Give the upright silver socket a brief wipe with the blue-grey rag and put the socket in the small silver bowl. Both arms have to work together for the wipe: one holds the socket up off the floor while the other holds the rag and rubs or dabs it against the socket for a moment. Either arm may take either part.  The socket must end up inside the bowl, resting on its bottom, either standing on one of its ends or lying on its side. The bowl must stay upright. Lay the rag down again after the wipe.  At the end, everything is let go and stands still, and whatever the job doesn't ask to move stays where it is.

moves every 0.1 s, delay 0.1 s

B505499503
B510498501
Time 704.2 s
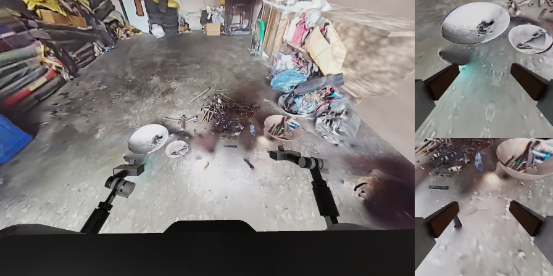C548 R614697394499570572600500501075e621657256 L380706376496568573600503502074e379659237 E500548

B514496501
B518495501
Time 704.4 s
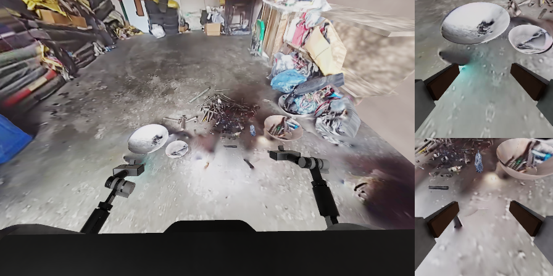C548 R614697394499570572600500501075e622657256 L380706376496568573600503502074e379659237 E500548

B519494500
B520494500
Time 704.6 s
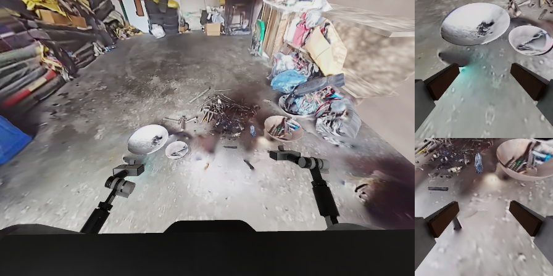C548 R614697394499570572600500501075e621657256 L380706376496568573600503502074e379659237 E500548

B520494500
B520494500
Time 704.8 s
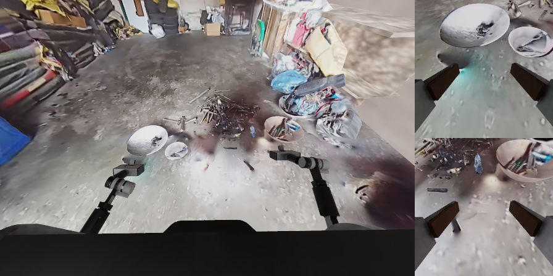C548 R614697394499570572600500501075e621657256 L380706376496568573600503502074e379659236 E500548

B520494500
B520493500
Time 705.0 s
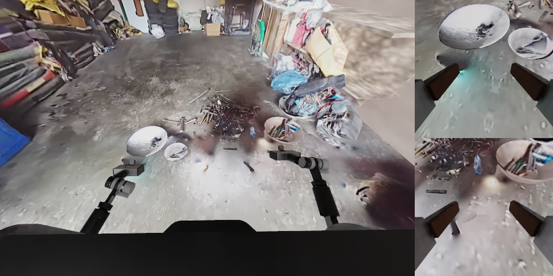C548 R614697394499570572600500501075e621657256 L380706376496568573600503502074e379659236 E500548

B520493500
B520493500
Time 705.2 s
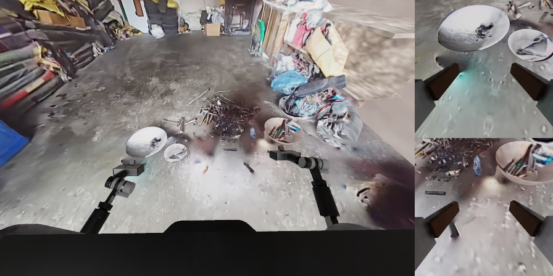C548 R614697394499570572600500501075e621657256 L380706376496568573600503502074e379659236 E500548

B520493500
B520494500
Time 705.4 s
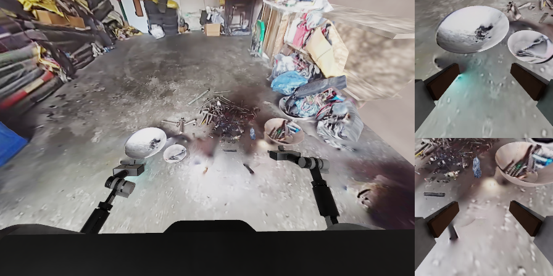C548 R614697394499570572600500501075e621657256 L380706376496568573600503502074e379659236 E500548

B519494500
B519494500
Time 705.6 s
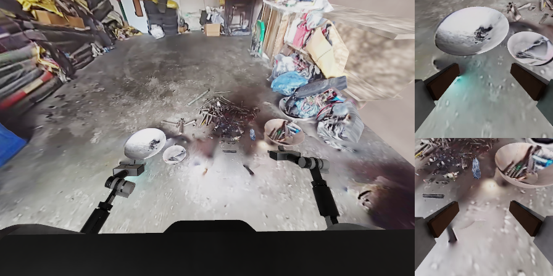C548 R614697394499570572600500501075e621657256 L380706376496568573600503502074e379659236 E500548

B519494500
B520494500
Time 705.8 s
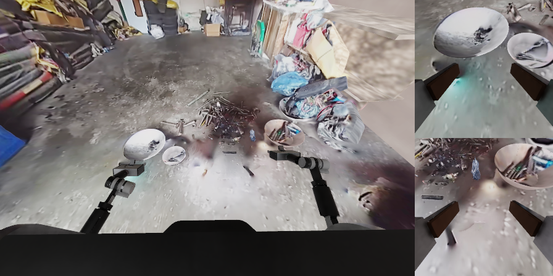C548 R614697394499570572600500501075e621657256 L380706376496568573600503502074e379659237 E500548

B520493500
B520493500
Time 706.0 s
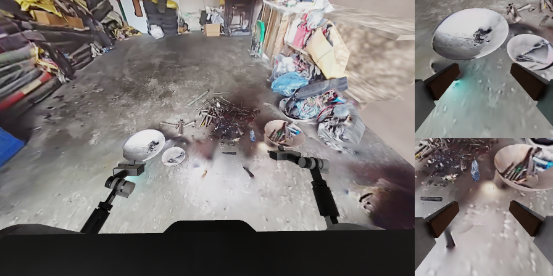C548 R614697394499570572600500501075e621657256 L380706376496568573600503502074e379659236 E500548

B520493500
B520493500
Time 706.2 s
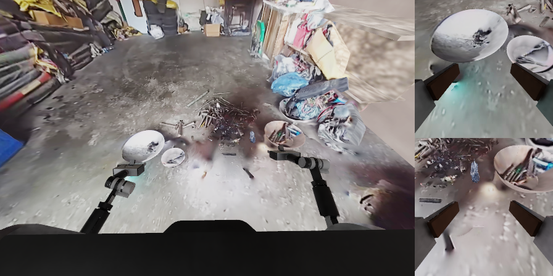C548 R614697394499570572600500501075e621657256 L380706376496568573600503502074e379659236 E500548

B520494500
B520494500
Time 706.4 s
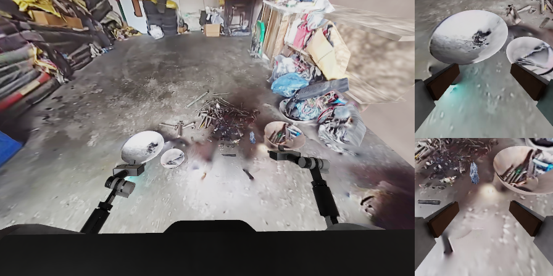C548 R614697394499570572600500501075e621657256 L380706376496568573600503502074e379659236 E500548

B520494500
B519494500
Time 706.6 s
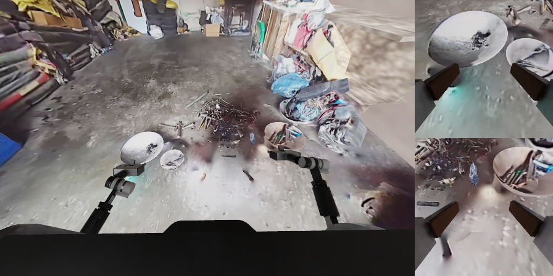C548 R614697394499570572600500501075e621657256 L380706376496568573600503502074e379659236 E500548

B519493500
B519493500
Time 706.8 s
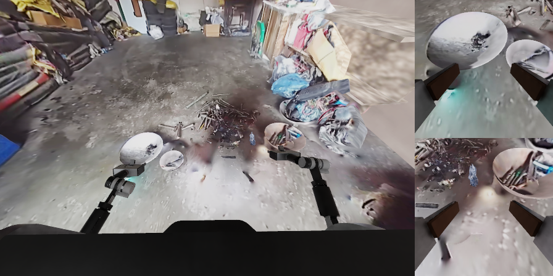C548 R614697394499570572600500501075e621657256 L380706376496568573600503502074e379659236 E500548

B520493500
B520493500
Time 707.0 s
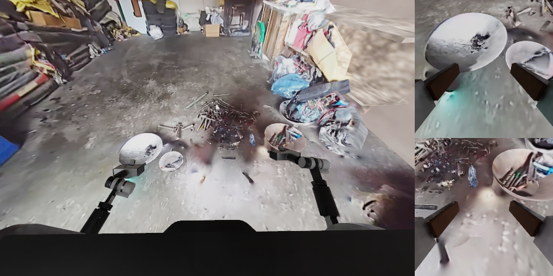C548 R614697394499570572600500501075e621657256 L380706376496568573600503502074e379659237 E500548

B520494500
B520494500
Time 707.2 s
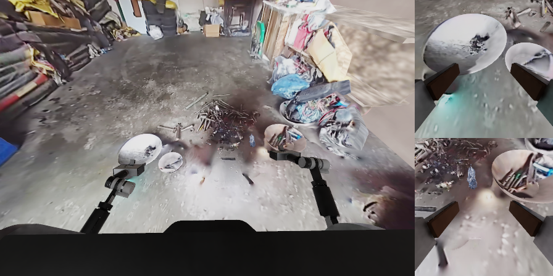C548 R614697394499570572600500501075e621657256 L380706376496568573600503502074e379659236 E500548

B520494500
B520494500
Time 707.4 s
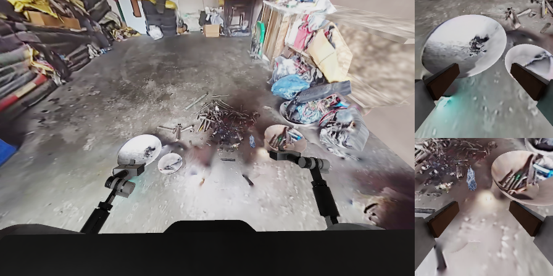C548 R614697394499570572600500501075e621657256 L380706376496568573600503502074e379659236 E500548

B520493500
B520493500
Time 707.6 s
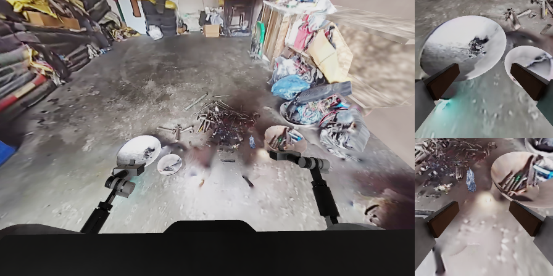C548 R614697394499570572600500501075e621657256 L380706376496568573600503502074e379659236 E500548

B519493500
B519493500
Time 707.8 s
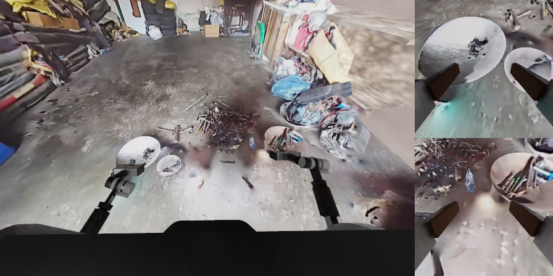C548 R614697394499570572600500501075e621657256 L380706376496568573600503502074e379659236 E500548

B519494500
B520494500
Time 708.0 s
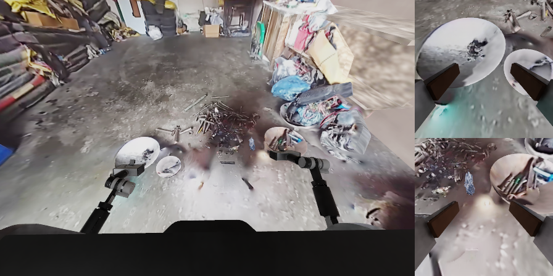C548 R614697394499570572600500501075e621657256 L380706376496568573600503502074e379659237 E500548

B520494500
B520494500
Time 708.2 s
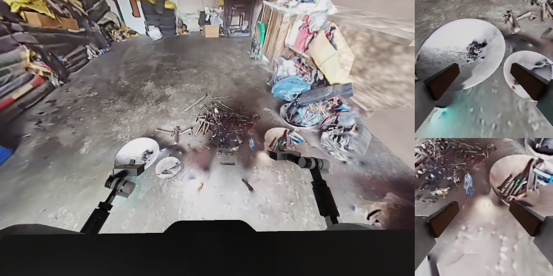C548 R614697394499570572600500501075e621657256 L380706376496568573600503502074e379659236 E500548

B520493500
B520493500
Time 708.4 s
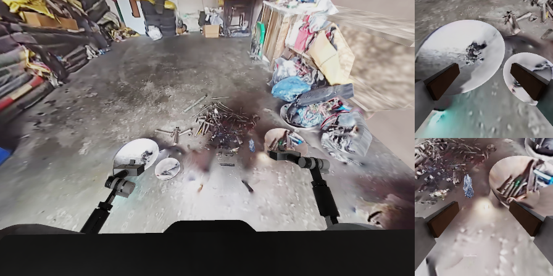C548 R614697394499570572600500501075e621657256 L380706376496568573600503502074e379659236 E500548

B520493500
B520493500
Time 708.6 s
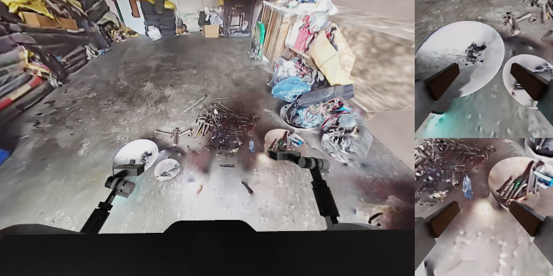C548 R614697394499570572600500501075e621657256 L380706376496568573600503502074e379659236 E500548

B520494500
B519494500
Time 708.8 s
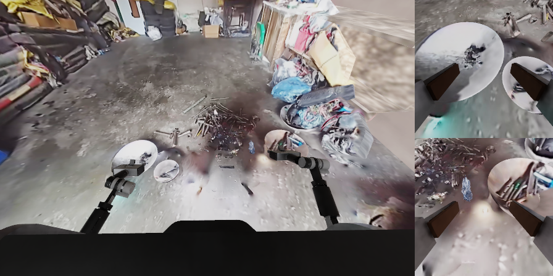C548 R614697394499570572600500501075e621657256 L380706376496568573600503502074e379659236 E500548

B519494500
B519494500
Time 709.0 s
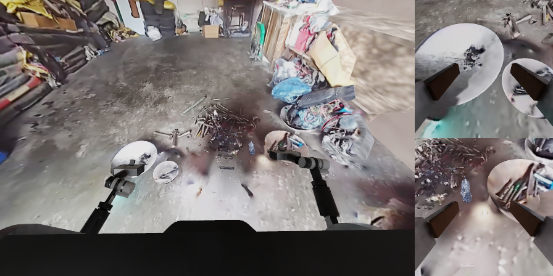C548 R614697394499570572600500501075e621657256 L380706376496568573600503502074e379659236 E500548

B520493500
B520493500
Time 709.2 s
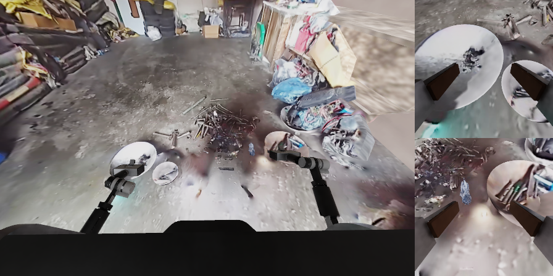C548 R614697394499570572600500501075e621657256 L380706376496568573600503502074e379659237 E500548

B520493500
B520493500
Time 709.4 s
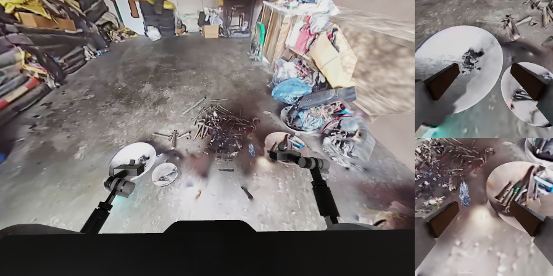C548 R614697394499570572600500501075e621657256 L380706376496568573600503502074e379659236 E500548

B520494500
B520494500
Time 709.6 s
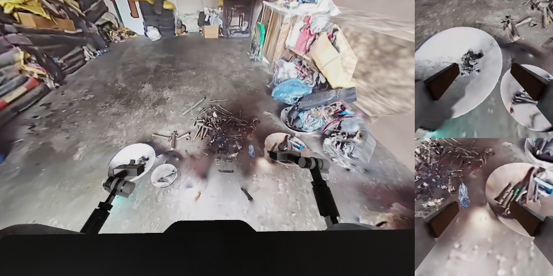C548 R614697394499570572600500501075e621657256 L380706376496568573600503502074e379659236 E500548

B520494500
B520494500
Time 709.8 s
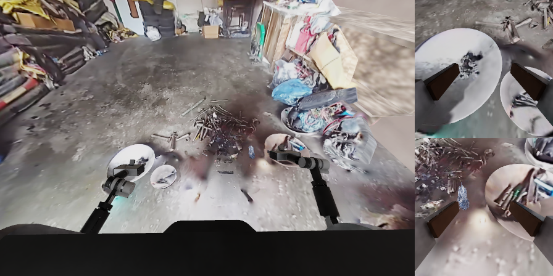C548 R614697394499570572600500501075e621657256 L380706376496568573600503502074e379659236 E500548

B519493500
B519493500
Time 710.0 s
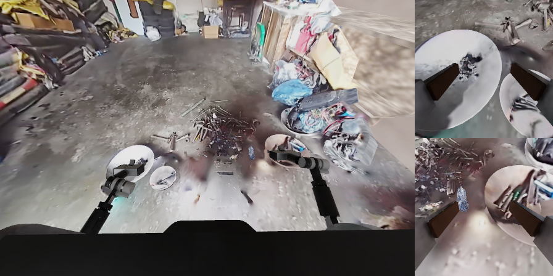C548 R614697394499570572600500501075e621657256 L380706376496568573600503502074e379659236 E500548

B519493500
B520494500
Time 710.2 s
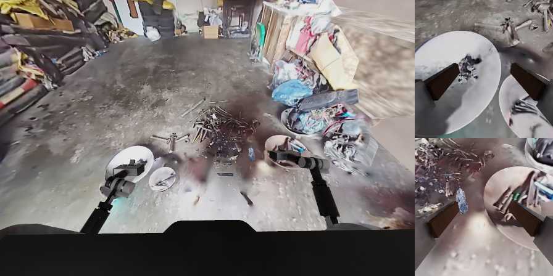C548 R614697394499570572600500501075e621657256 L380706376496568573600503502074e379659237 E500548

B520494500
B520494500
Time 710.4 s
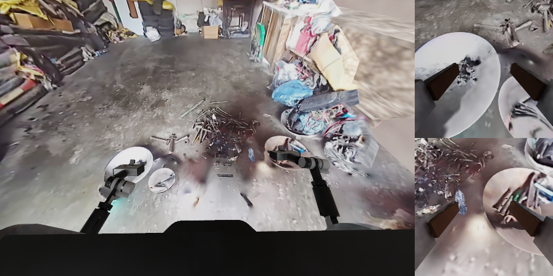C548 R614697394499570572600500501075e621657256 L380706376496568573600503502074e379659236 E500548

B520494500
B520493500
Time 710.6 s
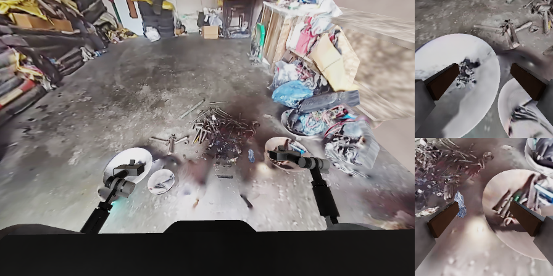C548 R614697394499570572600500501075e621657256 L380706376496568573600503502074e379659236 E500548

B520493500
B520493500
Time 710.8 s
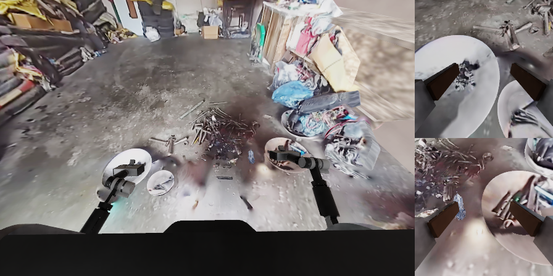C548 R614697394499570572600500501075e621657256 L380706376496568573600503502074e379659236 E500548

B520493500
B519494500
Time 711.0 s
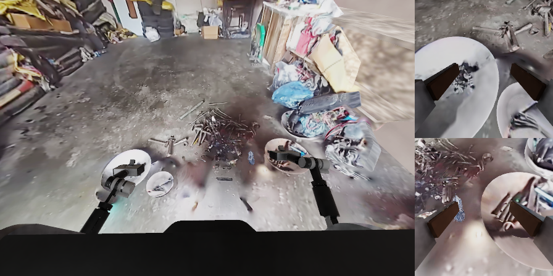C548 R614697394499570572600500501075e621657256 L380706376496568573600503502074e379659236 E500548

B519494500
B519494500
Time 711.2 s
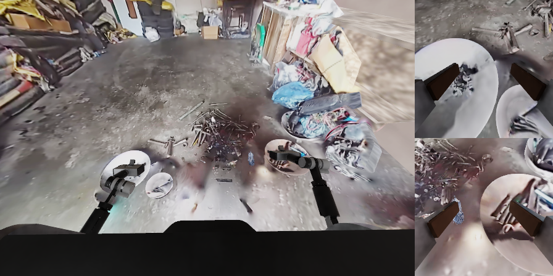C548 R614697394499570572600500501075e621657256 L380706376496568573600503502074e379659236 E500548

B520494500
B515495500
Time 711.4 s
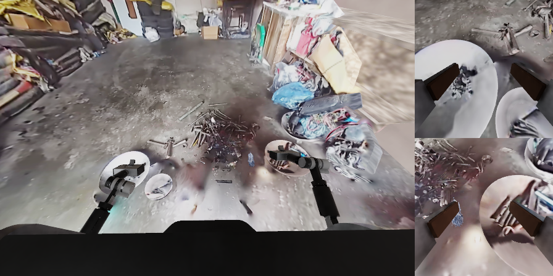C548 R614697394499570572600500501075e621657256 L380706376496568573600503502074e379659236 E500548

B510496500
B506497500
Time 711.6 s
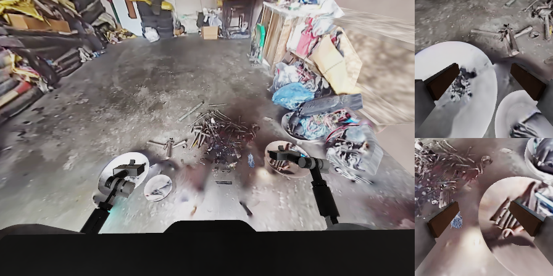C548 R614697394499570572600500501075e621657256 L380706376496568573600503502074e379659236 E500548

hold
hold
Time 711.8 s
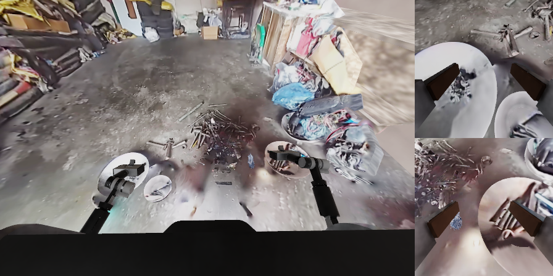C548 R614697394499570572600500501075e621657256 L380706376496568573600503502074e379659236 E500548

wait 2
R495502499 L510501503499503500500
R490505498500499500500 L520503507497507501500
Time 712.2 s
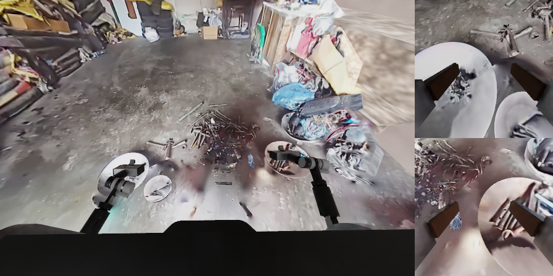C548 R613698394499569572600500501075e621657256 L381706377498568573600503500074e378659238 E500548

R483509496500497500500 L534505513495512502494
R480512495499497500500 L545507517494516502494
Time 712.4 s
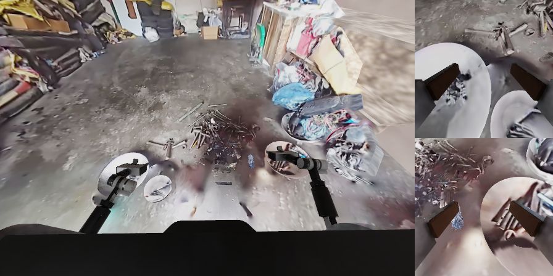C548 R610699393497569572600500503075e620657255 L389708379503571570600504491071e376659243 E500548

R475517494499497500500 L552507520494518502493
R471520493499496500500 L556508521493520502495
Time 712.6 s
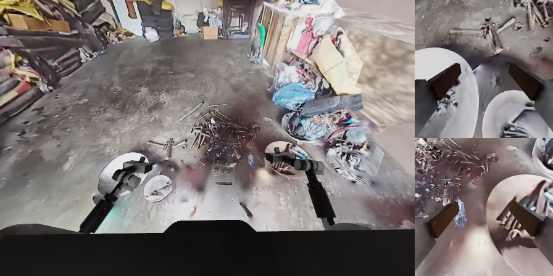C548 R605703392496570572600500505075e618658255 L400710383511575566597505477067e374657251 E500548

R469524492499496500500 L557510522493520502493
R470526493500496500500 L555511522493520502495
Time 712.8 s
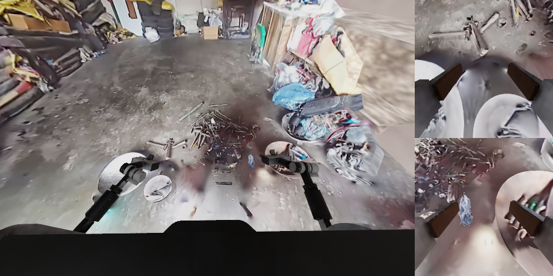C548 R598708391494570571600500508075e616658253 L412713387520578559593505462062e373655262 E500548

R473526493499497500500 L555514522493520502500
R477525494499497500500 L554516522493519502500
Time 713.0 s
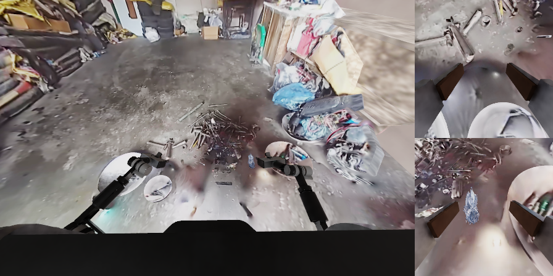C548 R592713389492570571599500511075e613658253 L424716392527582550585503448061e374650275 E500548

R482520496 L548515519494516502500
R487517496 L542514517495514502500
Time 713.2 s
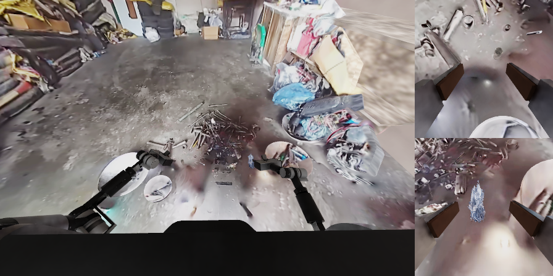C548 R589718388491570570599500513075e612659252 L435720396532585542578502438061e378645286 E500548

R491512497500499500500 L530510512496510501500
R494509498 L518505509498506500500
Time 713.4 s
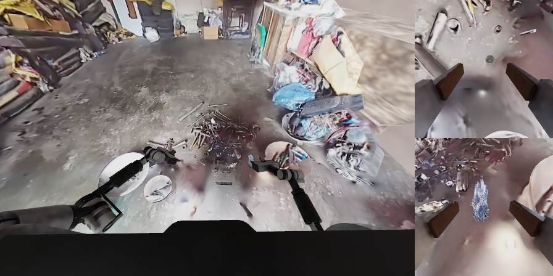C548 R586720388490570570599500513075e611659252 L442723398535586537573500431061e383641294 E500548

R497504499 L508503504
L502500501
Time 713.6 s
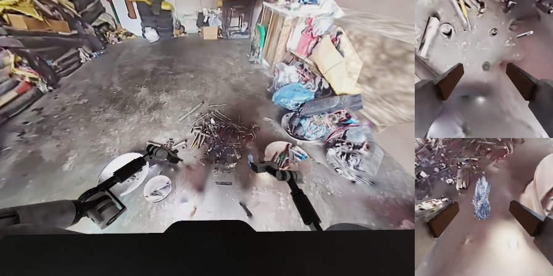C548 R586722387490570570599500513075e610659252 L444723399535586536571500430061e385640296 E500548

hold
hold
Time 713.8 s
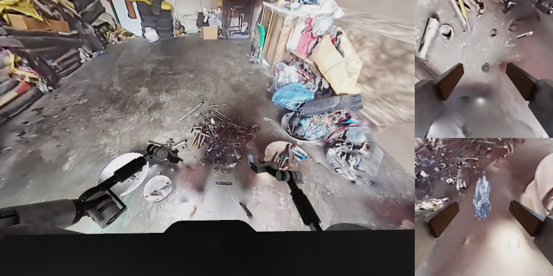C548 R586722387490570570599500513075e610659252 L444723399535586536571500430061e385639297 E500548

R497507510500499500495 L504508502500500500489
R495515519499499500495 L507517503500500500489
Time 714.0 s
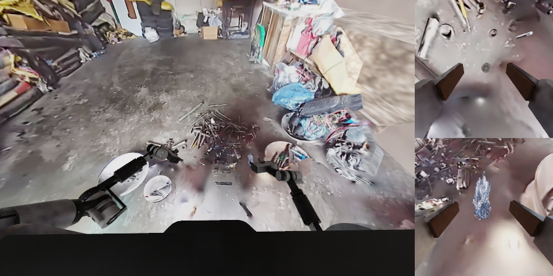C548 R585723389490571570599500514073e610658254 L444725400535586536571500430055e386639297 E500548

R495520520500500500494 L507521503500500500491
R495523519500500500495 L506522503500500500494
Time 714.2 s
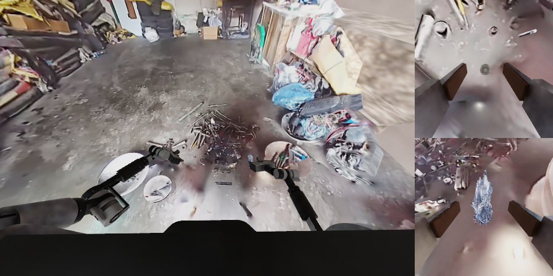C548 R584727393490570570599500514069e610657259 L446730400535586536571500430049e389638299 E500548

R496525511 L504520503
R498523507 L503518502
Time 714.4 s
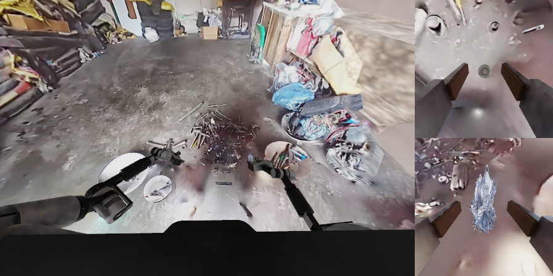C548 R583733396490571570599500514068e609656264 L447734401536586536571500430047e393636301 E500548

R500520502 L501514501
R500514501 L501511501
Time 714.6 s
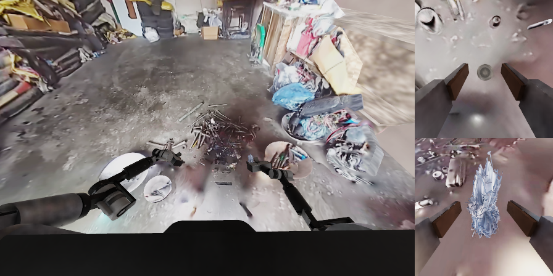C548 R583737397490571570599500514068e609655266 L447738401535586536571500430047e395634303 E500548

R500507500500500500460 L500505500500500500460
R500501500500500500460 L501500500500500500460
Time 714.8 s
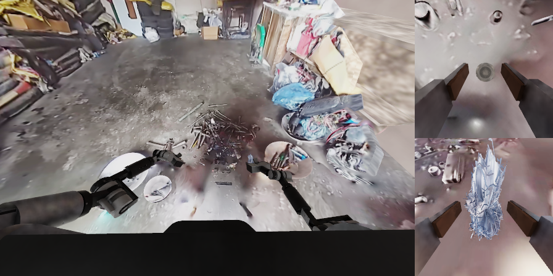C548 R583739397490571570599500514047e609655267 L447739401536586536571500430025e397633304 E500548

R500500500500500500460 L500500500500500500475
R500500500500500500467 L500500500500500501478
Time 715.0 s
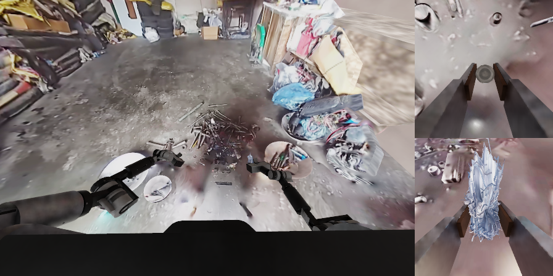C548 R583739397490571570599500514031e609655267 L447739402536586536571500430023e397633304 E500548

R500500500500500500471 L500500500500500501478
R500500500500500500471 L499500500500500500478
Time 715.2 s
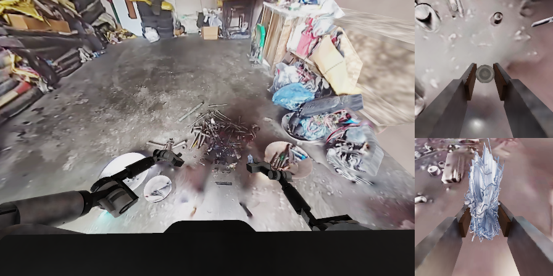C548 R583739397490571570599500514031e609655267 L447739402535586536571500430023e397633304 E500548

R500500500500500500471
hold
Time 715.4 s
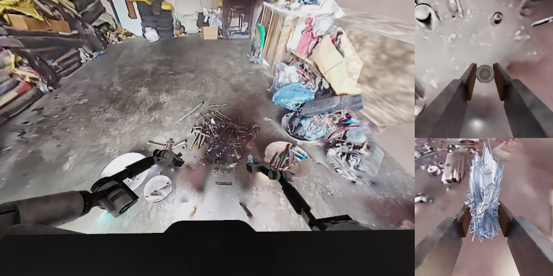C548 R583739397490571570599500514031e609655267 L447739402535586536571500430023e397633304 E500548

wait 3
R500489500500498500490 L500491500
R500478500500497500490 L500482500
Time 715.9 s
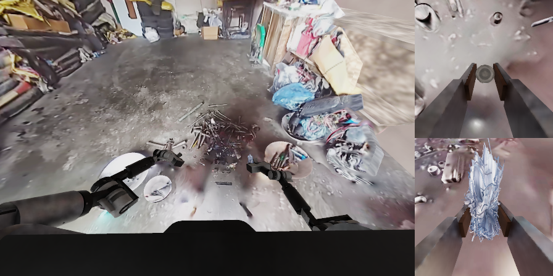C548 R583737397489571569599501515031e610655266 L447737401535587536571500430023e396634303 E500548

R496463499501495500490 L501470499500502500490
R491452497501492500490 L502460499
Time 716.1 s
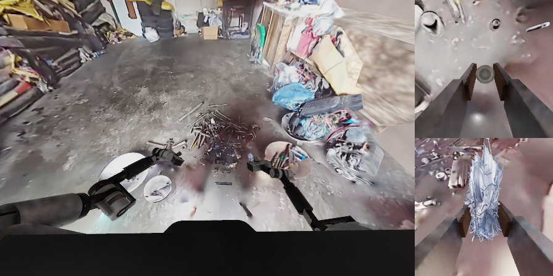C548 R582730397486571569598501519031e612656264 L447731401536587535570500429023e392636301 E500548

R475460490500485500490 L511455495500503500490
R460472485500479500490 L520454490500505500490
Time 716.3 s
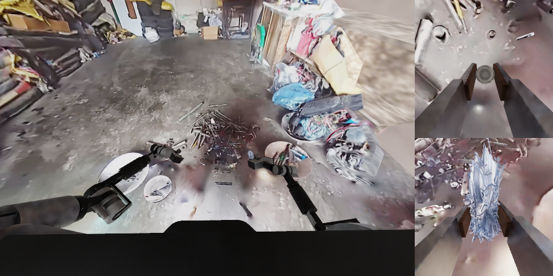C548 R577721394479571567596501529031e615656263 L449722400536587534569500427023e389637299 E500548

R450487481501477499490 L531462485501508499490
R445497480501477499490 L539471481501510500490
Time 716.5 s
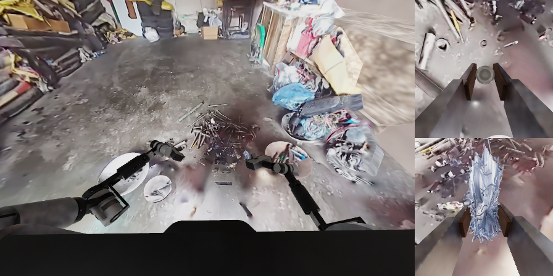C548 R566718390468571563589500546031e617656263 L455713397538587532565500424023e389638298 E500548

R442502478500478500490 L545479478500510500490
R443502479500479500490 L548484478500509499490
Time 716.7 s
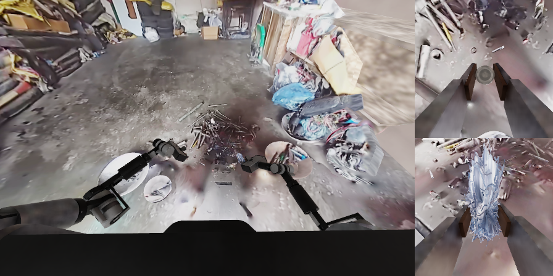C548 R554718385458571557580500560031e617656265 L465709392540587529559500419023e391639298 E500548

R443502479500478500490 L548486477500509500490
R443501479500478500490 L547485477500510500490
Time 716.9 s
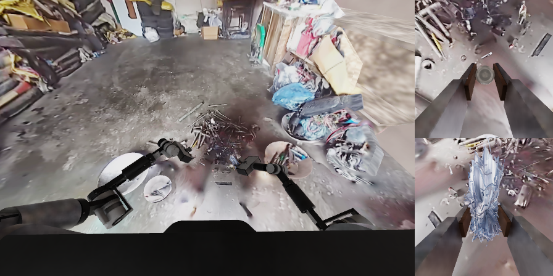C548 R541719380449571549568500573031e616655268 L475706387542587526553500415023e395639298 E500548

R444501479500479500490 L546485478500510500490
R444501480500479501490 L544486478500509500490
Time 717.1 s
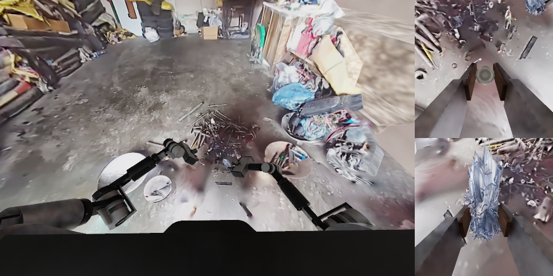C548 R529719376442571539556499583031e612654272 L485703382544587523546499411023e400638298 E500548

R455501484499483501490 L536489483501507500490e510493507
R466500488500488500490 L528492487501505500490e505492508
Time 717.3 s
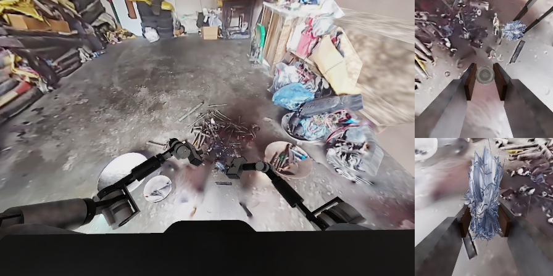C548 R519720372436571531544501590031e608653275 L494700378546587521541500409023e403637299 E500548

R479500493500493500490 L516495492500503500490
R488499496500496500490 L509496496
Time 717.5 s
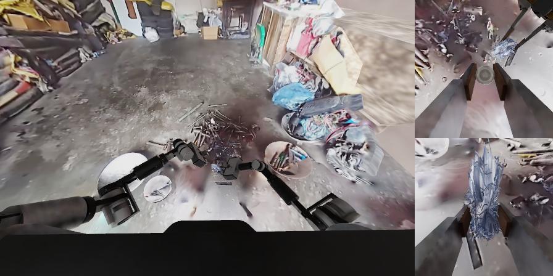C548 R514720370435571527538500592031e605652277 L497699376546587519539500408023e404636300 E500548

R496499499 L503498499
R499500500
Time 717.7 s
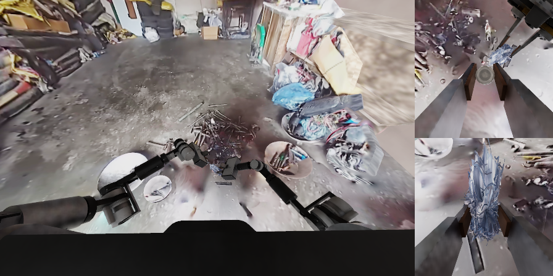C548 R513720370434571526537500593031e604651278 L498699376546587519539500408023e404635301 E500548

hold
hold
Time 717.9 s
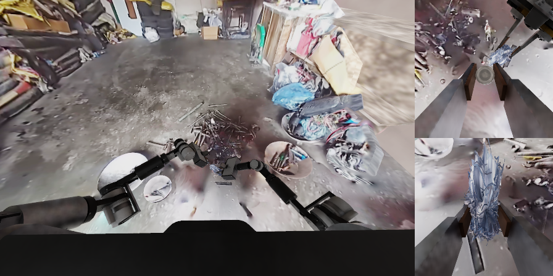C548 R513720369434571526537500593031e604651278 L498699376546587519539500408023e405635301 E500548

hold
R491498503
R482497507
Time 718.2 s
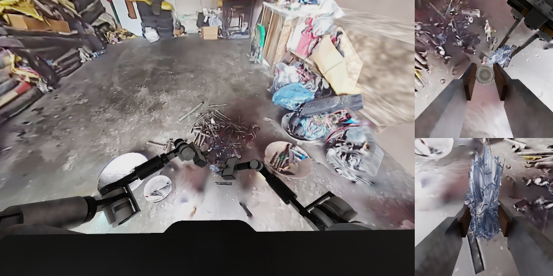C548 R512720370434571526537500593031e603651279 L498699376546587519539500408023e404635301 E500548

R478494509
R477492509
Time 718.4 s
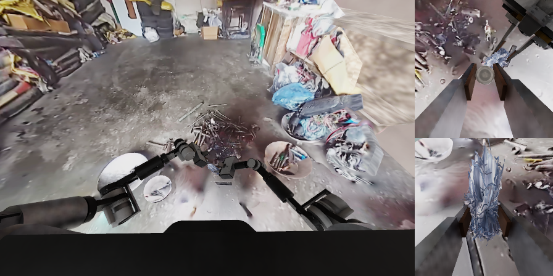C548 R507719372434571526537500593031e600649281 L498699376546587519539500408023e405635301 E500548

R484489506
R492487503
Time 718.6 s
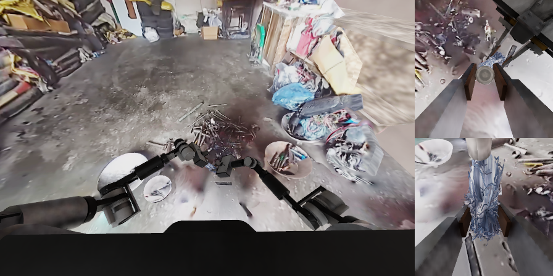C548 R503717373434571526537500593031e597648283 L498699376546587519539500408023e405635301 E500548

R497488501
R498488501
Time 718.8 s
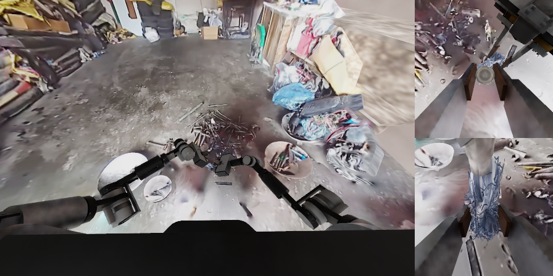C548 R503714373434571526537500593031e597648283 L498699376546587519539500408023e405635301 E500548

R501492506
R502496511
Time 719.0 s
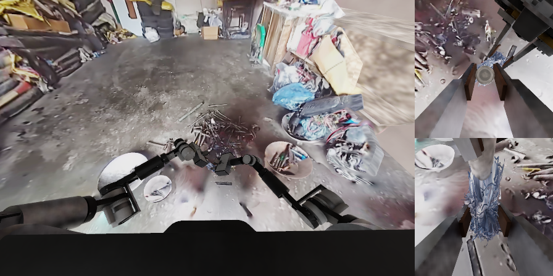C548 R503713374435571526536500593031e597648284 L498699376546587520539500408023e405635301 E500548

R501498506
R499497499
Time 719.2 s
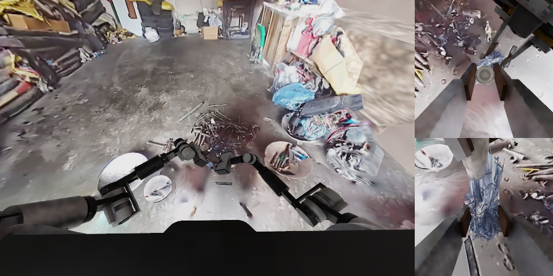C548 R503713376435571526536500593031e597647285 L498699377546587520539500408023e405635301 E500548

R497497491
R496498486
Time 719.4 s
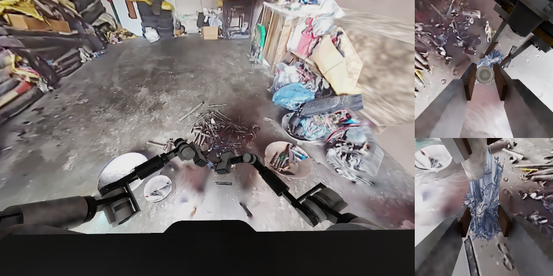C548 R503712375435571526537500593031e597648284 L498699376546587519539500408023e405635301 E500548

R497498488
R498498493
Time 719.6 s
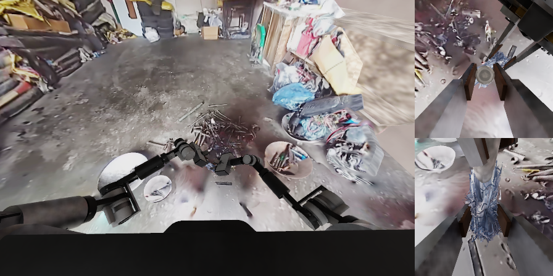C548 R502712372435571526537500593031e598649282 L498699376546587519539500408023e405635301 E500548

R500498502
R502498510
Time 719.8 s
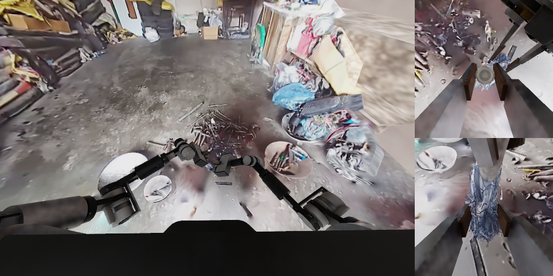C548 R502712371434571526537500593031e598649282 L498699376546587520539500408023e405635301 E500548

R502498513
R502498514
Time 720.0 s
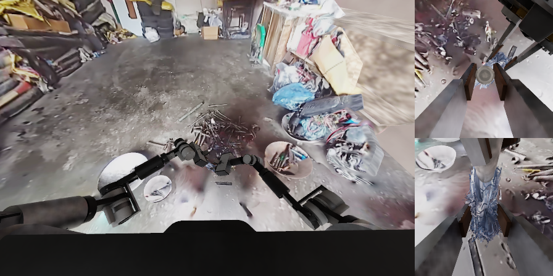C548 R503712374435571525536500593031e597648284 L498698376546586520539500408023e405635301 E500548

R501497506
R499497499
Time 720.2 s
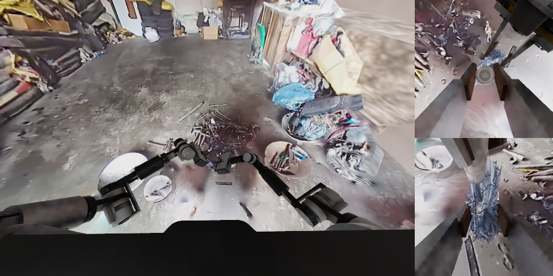C548 R503711376435571526536500593031e597647285 L498698376546586520539500408023e405635301 E500548

R498498491
R496498485
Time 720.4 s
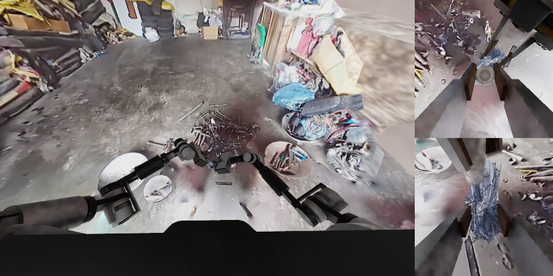C548 R503711374435571526537500593031e598648284 L498699376546587519539500408023e405635301 E500548

R497498488
R498498493
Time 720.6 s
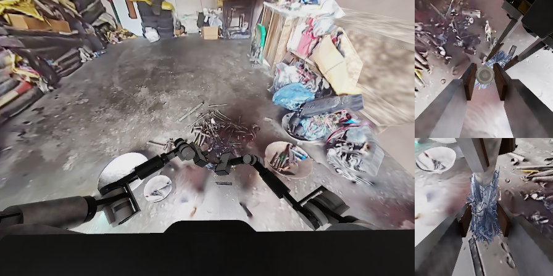C548 R502711372435571526537500593031e598649282 L498699376546587519539500408023e405635301 E500548

R500498503
R502499510
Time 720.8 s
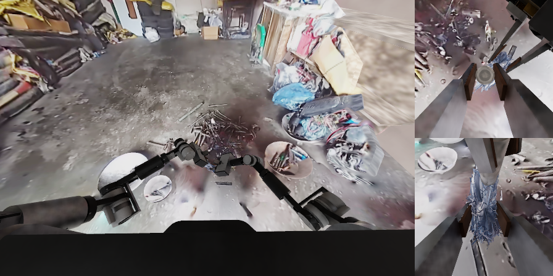C548 R502711371435571526537500593031e598649282 L498699376546587520539500408023e405635301 E500548

R501499508
R500498503
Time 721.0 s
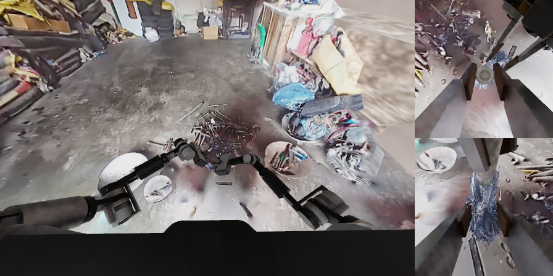C548 R503711373435571526537500593031e598648283 L498699376546587520539500408023e405635301 E500548

hold
hold
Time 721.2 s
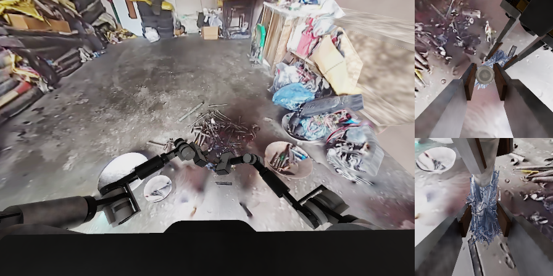C548 R503710373435571526537500593031e598648283 L498699376546587520539500408023e404635301 E500548

hold
R503508501 L495491499
R506516501 L490482497
R520513504501506501490 L472490491
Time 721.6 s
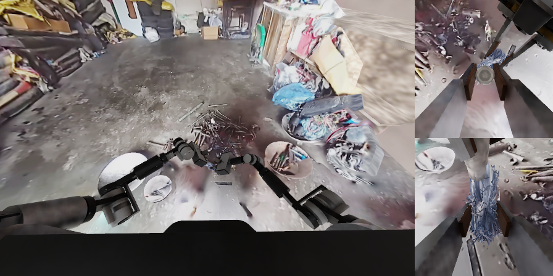C548 R504713374434571526537500593031e598649282 L496695375546587519539500408023e401636300 E500548

R532506509502512502490 L455502486500498500490
R544504511502516502490 L445509482500497500490
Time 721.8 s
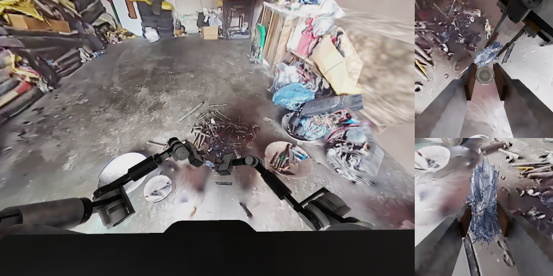C548 R510714376436569533545499589031e601651279 L487695372546587520540500408023e393639297 E500548

R551502514503518502490 L443509481500497500490
R553502514503518502490 L442509481500497500490
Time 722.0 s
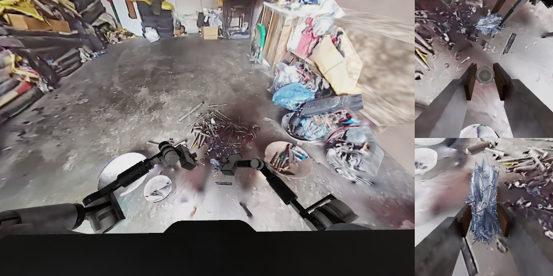C548 R521714380440567544557498582031e606653273 L475697368545587521542500409023e383643291 E500548

R553502513503518503490 L443508481500497500490
R553501514504519503490 L443509481500497500490
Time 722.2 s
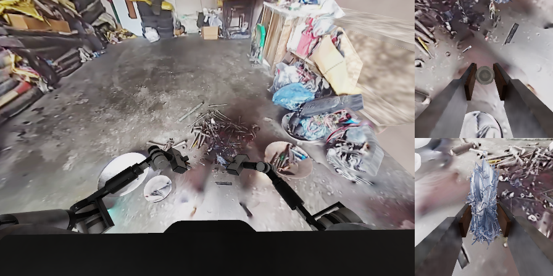C548 R532714384445564553568497573031e610655268 L462699364545587522544500410023e373645285 E500548

R553502513503519502490 L443509481500497500490
R552502513503518502490 L443509480500497500490
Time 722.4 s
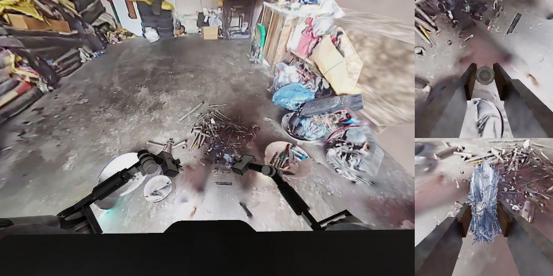C548 R543714387452562563578497562031e612657263 L450701360545586523546500411023e363646278 E500548

R552501514503518503490 L443508480500497501490e459500465
R552502513503519503490 L443512481500497501490
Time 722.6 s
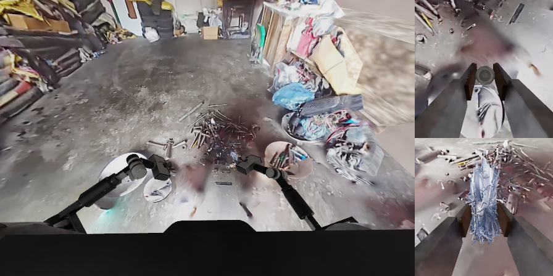C548 R555714391460559570586497551031e613658259 L438702356544587524548500412023e354646271 E500548

R552504513503519503490 L444516482500497500490
R548513511503519503490 L449527484500497500490
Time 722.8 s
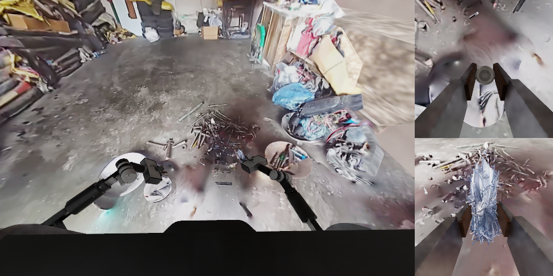C548 R566714394470556577593498538031e612658256 L426706352544586525550500413023e346645264 E500548

R545521510503518502490 L455537487500497500490
R532528505502513502490 L468541491499497500490
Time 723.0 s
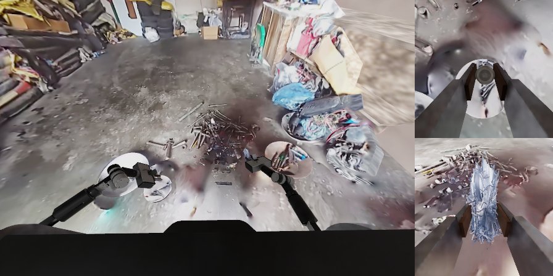C548 R576718397480553582597499524031e611658255 L417713349543586526552500414023e341645258 E500548

R522531502501509502490 L478541495
R513523501501505501490 L488529498
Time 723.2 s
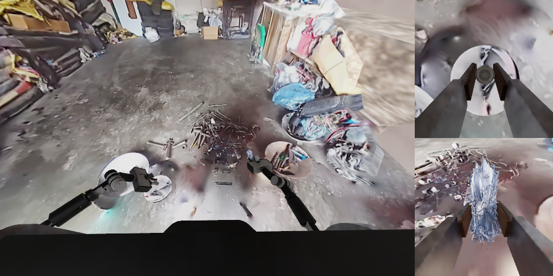C548 R581725397485552584599500517031e611658255 L412722348543586526553500415023e339644255 E500548

R507516500501503500490 L494518499500499501490
R503508499 L498508500
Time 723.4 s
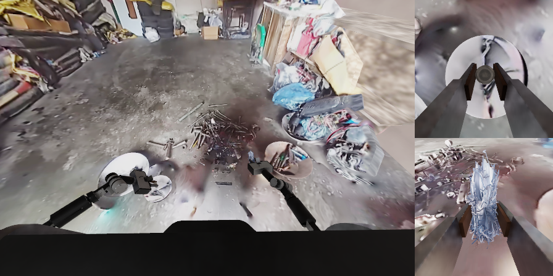C548 R583728397487551585599500515031e612658257 L411726348542587527553500415023e340645254 E500548

R500502499
hold
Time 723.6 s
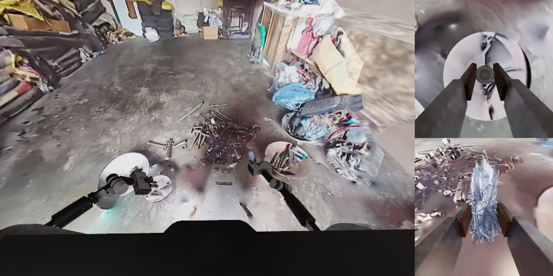C548 R583728397488551585599500514031e612658257 L411727348542587527553500415023e340645254 E500548

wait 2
R500509500 L500510500
R500516500 L500519500
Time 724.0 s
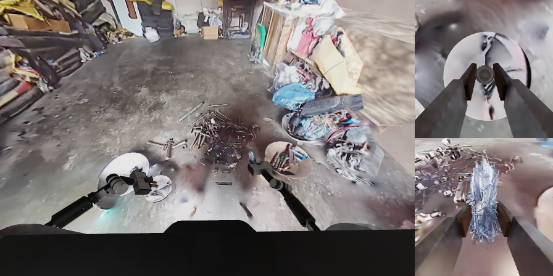C548 R583730397487551585599500514031e613658258 L410728348542587527554500416023e341645254 E500548

R501515501 L500520500
R501513500 L501519500
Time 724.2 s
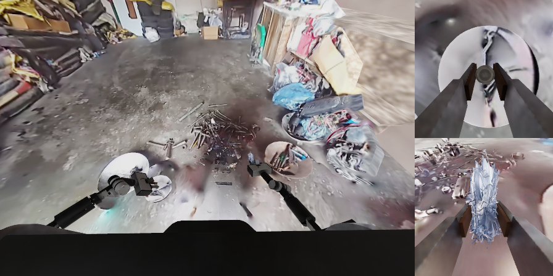C548 R583734397487551585599500514031e615657261 L410733348542587527554500416023e342646254 E500548

R500511500 L501515500
R500510501 L500512500
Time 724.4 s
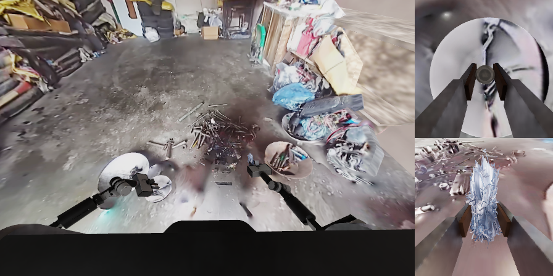C548 R583736397487551585599500514031e616657263 L411737348542587527554500416023e343647255 E500548

R500505501 L500506500
hold
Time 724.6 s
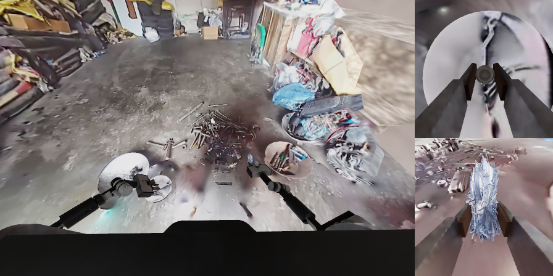C548 R583738397487551585599500515031e617656264 L410738348542587527554500416023e344647255 E500548

hold
hold
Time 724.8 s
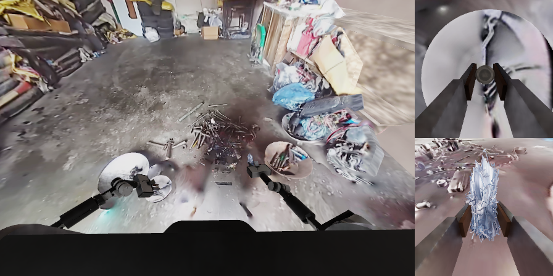C548 R583738397487551585599500515031e617656264 L410738348542587527554500416023e344647255 E500548

R500500500500500500535 L500500500500500500528
R500500500500500500535 L500500500500500500528
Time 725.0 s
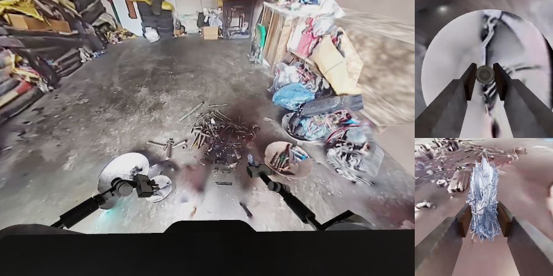C548 R583738397487551585599500515040e617656264 L410738348542587527554500416032e344647255 E500548

R500499500500500500524 L500499500500500500517
hold
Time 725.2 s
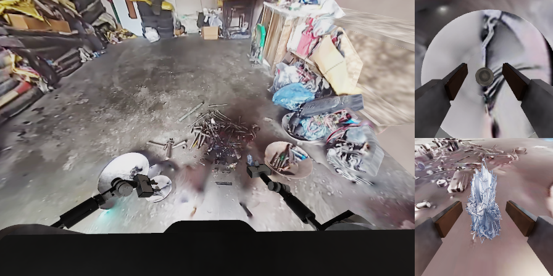C548 R583737397488551585599500514064e617656264 L411738348542587527554500416050e344647255 E500548

hold
hold
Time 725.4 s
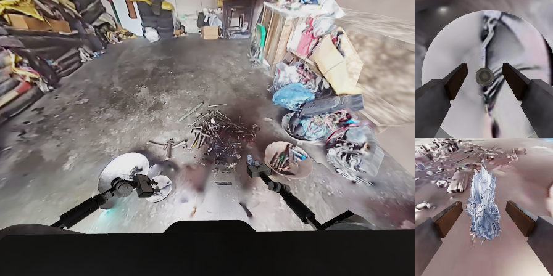C548 R583737397488551585599500514064e617657263 L411738348542587527554500416050e343647255 E500548

R501492496 L498490499500500500505
R501484493 L497481498500500500505
R502473487499500500506 L494468496500500500511
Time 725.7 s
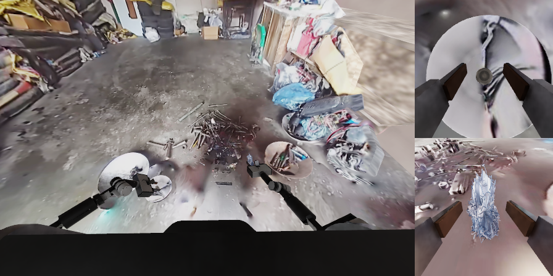C548 R583734396487551585599500515064e615658259 L410734347542587527554500416054e342646254 E500548

R503464483500500500506 L492457495500500500509
R505466483500501501505 L491458495500500500511
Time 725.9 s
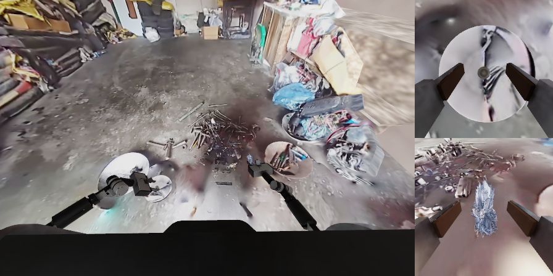C548 R584726393487551585599499515070e611659251 L409725346542587526554500416063e338644253 E500548

R503469485 L492461496500500500508
R502477489 L494473497500500500505
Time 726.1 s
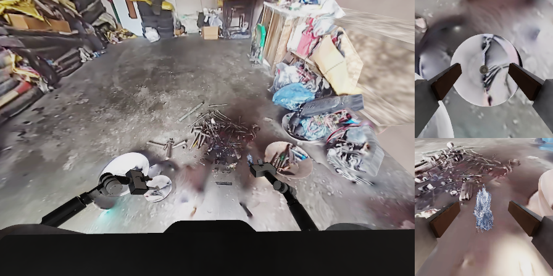C548 R584719389487552584599500515072e606659245 L407716345542587526554500416071e334642252 E500548

R501485493 L496483498
R500493497 L498492499
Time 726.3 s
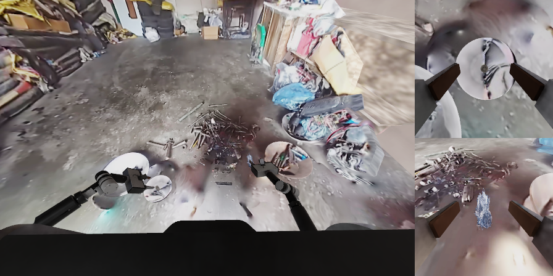C548 R584716388487552585599500515072e604659242 L406713345542587526554500416073e332641252 E500548

L500498500
hold
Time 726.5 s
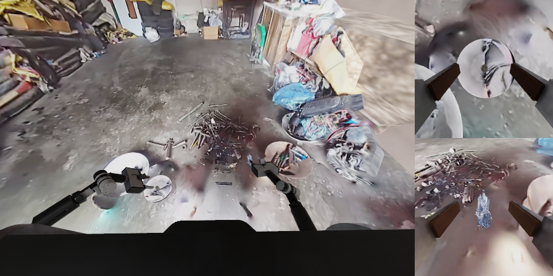C548 R584715388487552585599500515072e604659241 L406712345542587527554500416073e332640252 E500548

hold
hold
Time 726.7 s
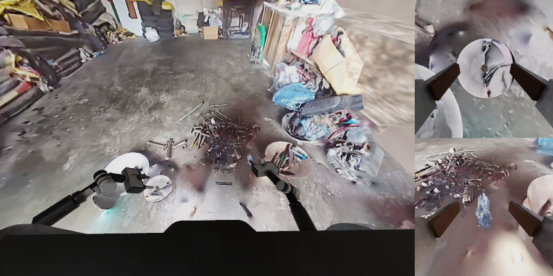C548 R584715388487552585599500515072e604659241 L406712345542587527554500416073e332640252 E500548

hold
hold
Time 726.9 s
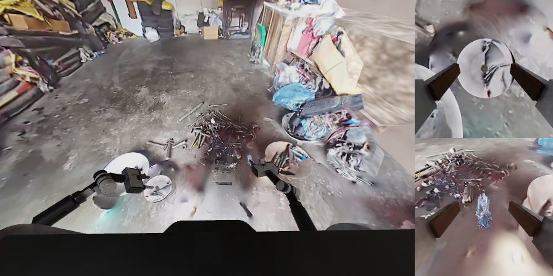C548 R584715388487552585599500515072e604659241 L406712345542587527554500416073e332640252 E500548

hold
hold
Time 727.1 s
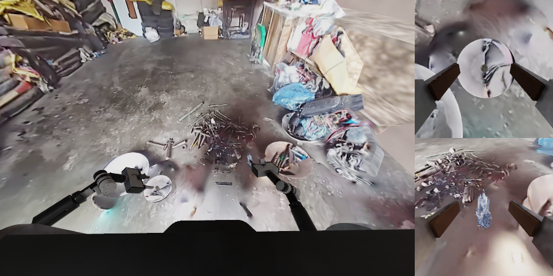C548 R584715388487552585599500515072e604659241 L406712345542587527554500416073e332640252 E500548

hold
hold
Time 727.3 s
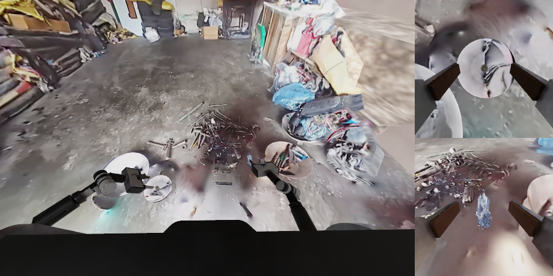C548 R584715388487552585599500515072e604659241 L406712345542587527554500416073e332640252 E500548

hold
hold
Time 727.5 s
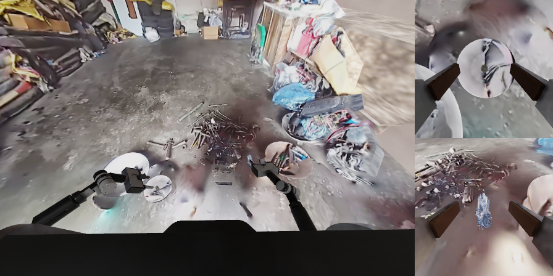C548 R584715388487552585599500515072e604659241 L406712345542587527554500416073e332640252 E500548

hold
hold
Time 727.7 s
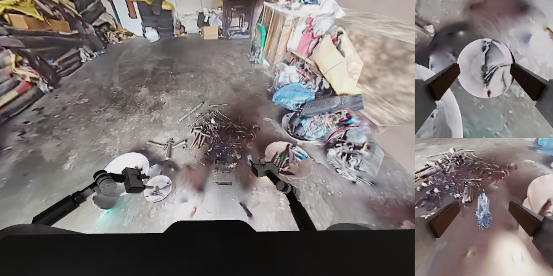C548 R584715388487552585599500515072e604659241 L406712345542587527554500416073e332640252 E500548

done
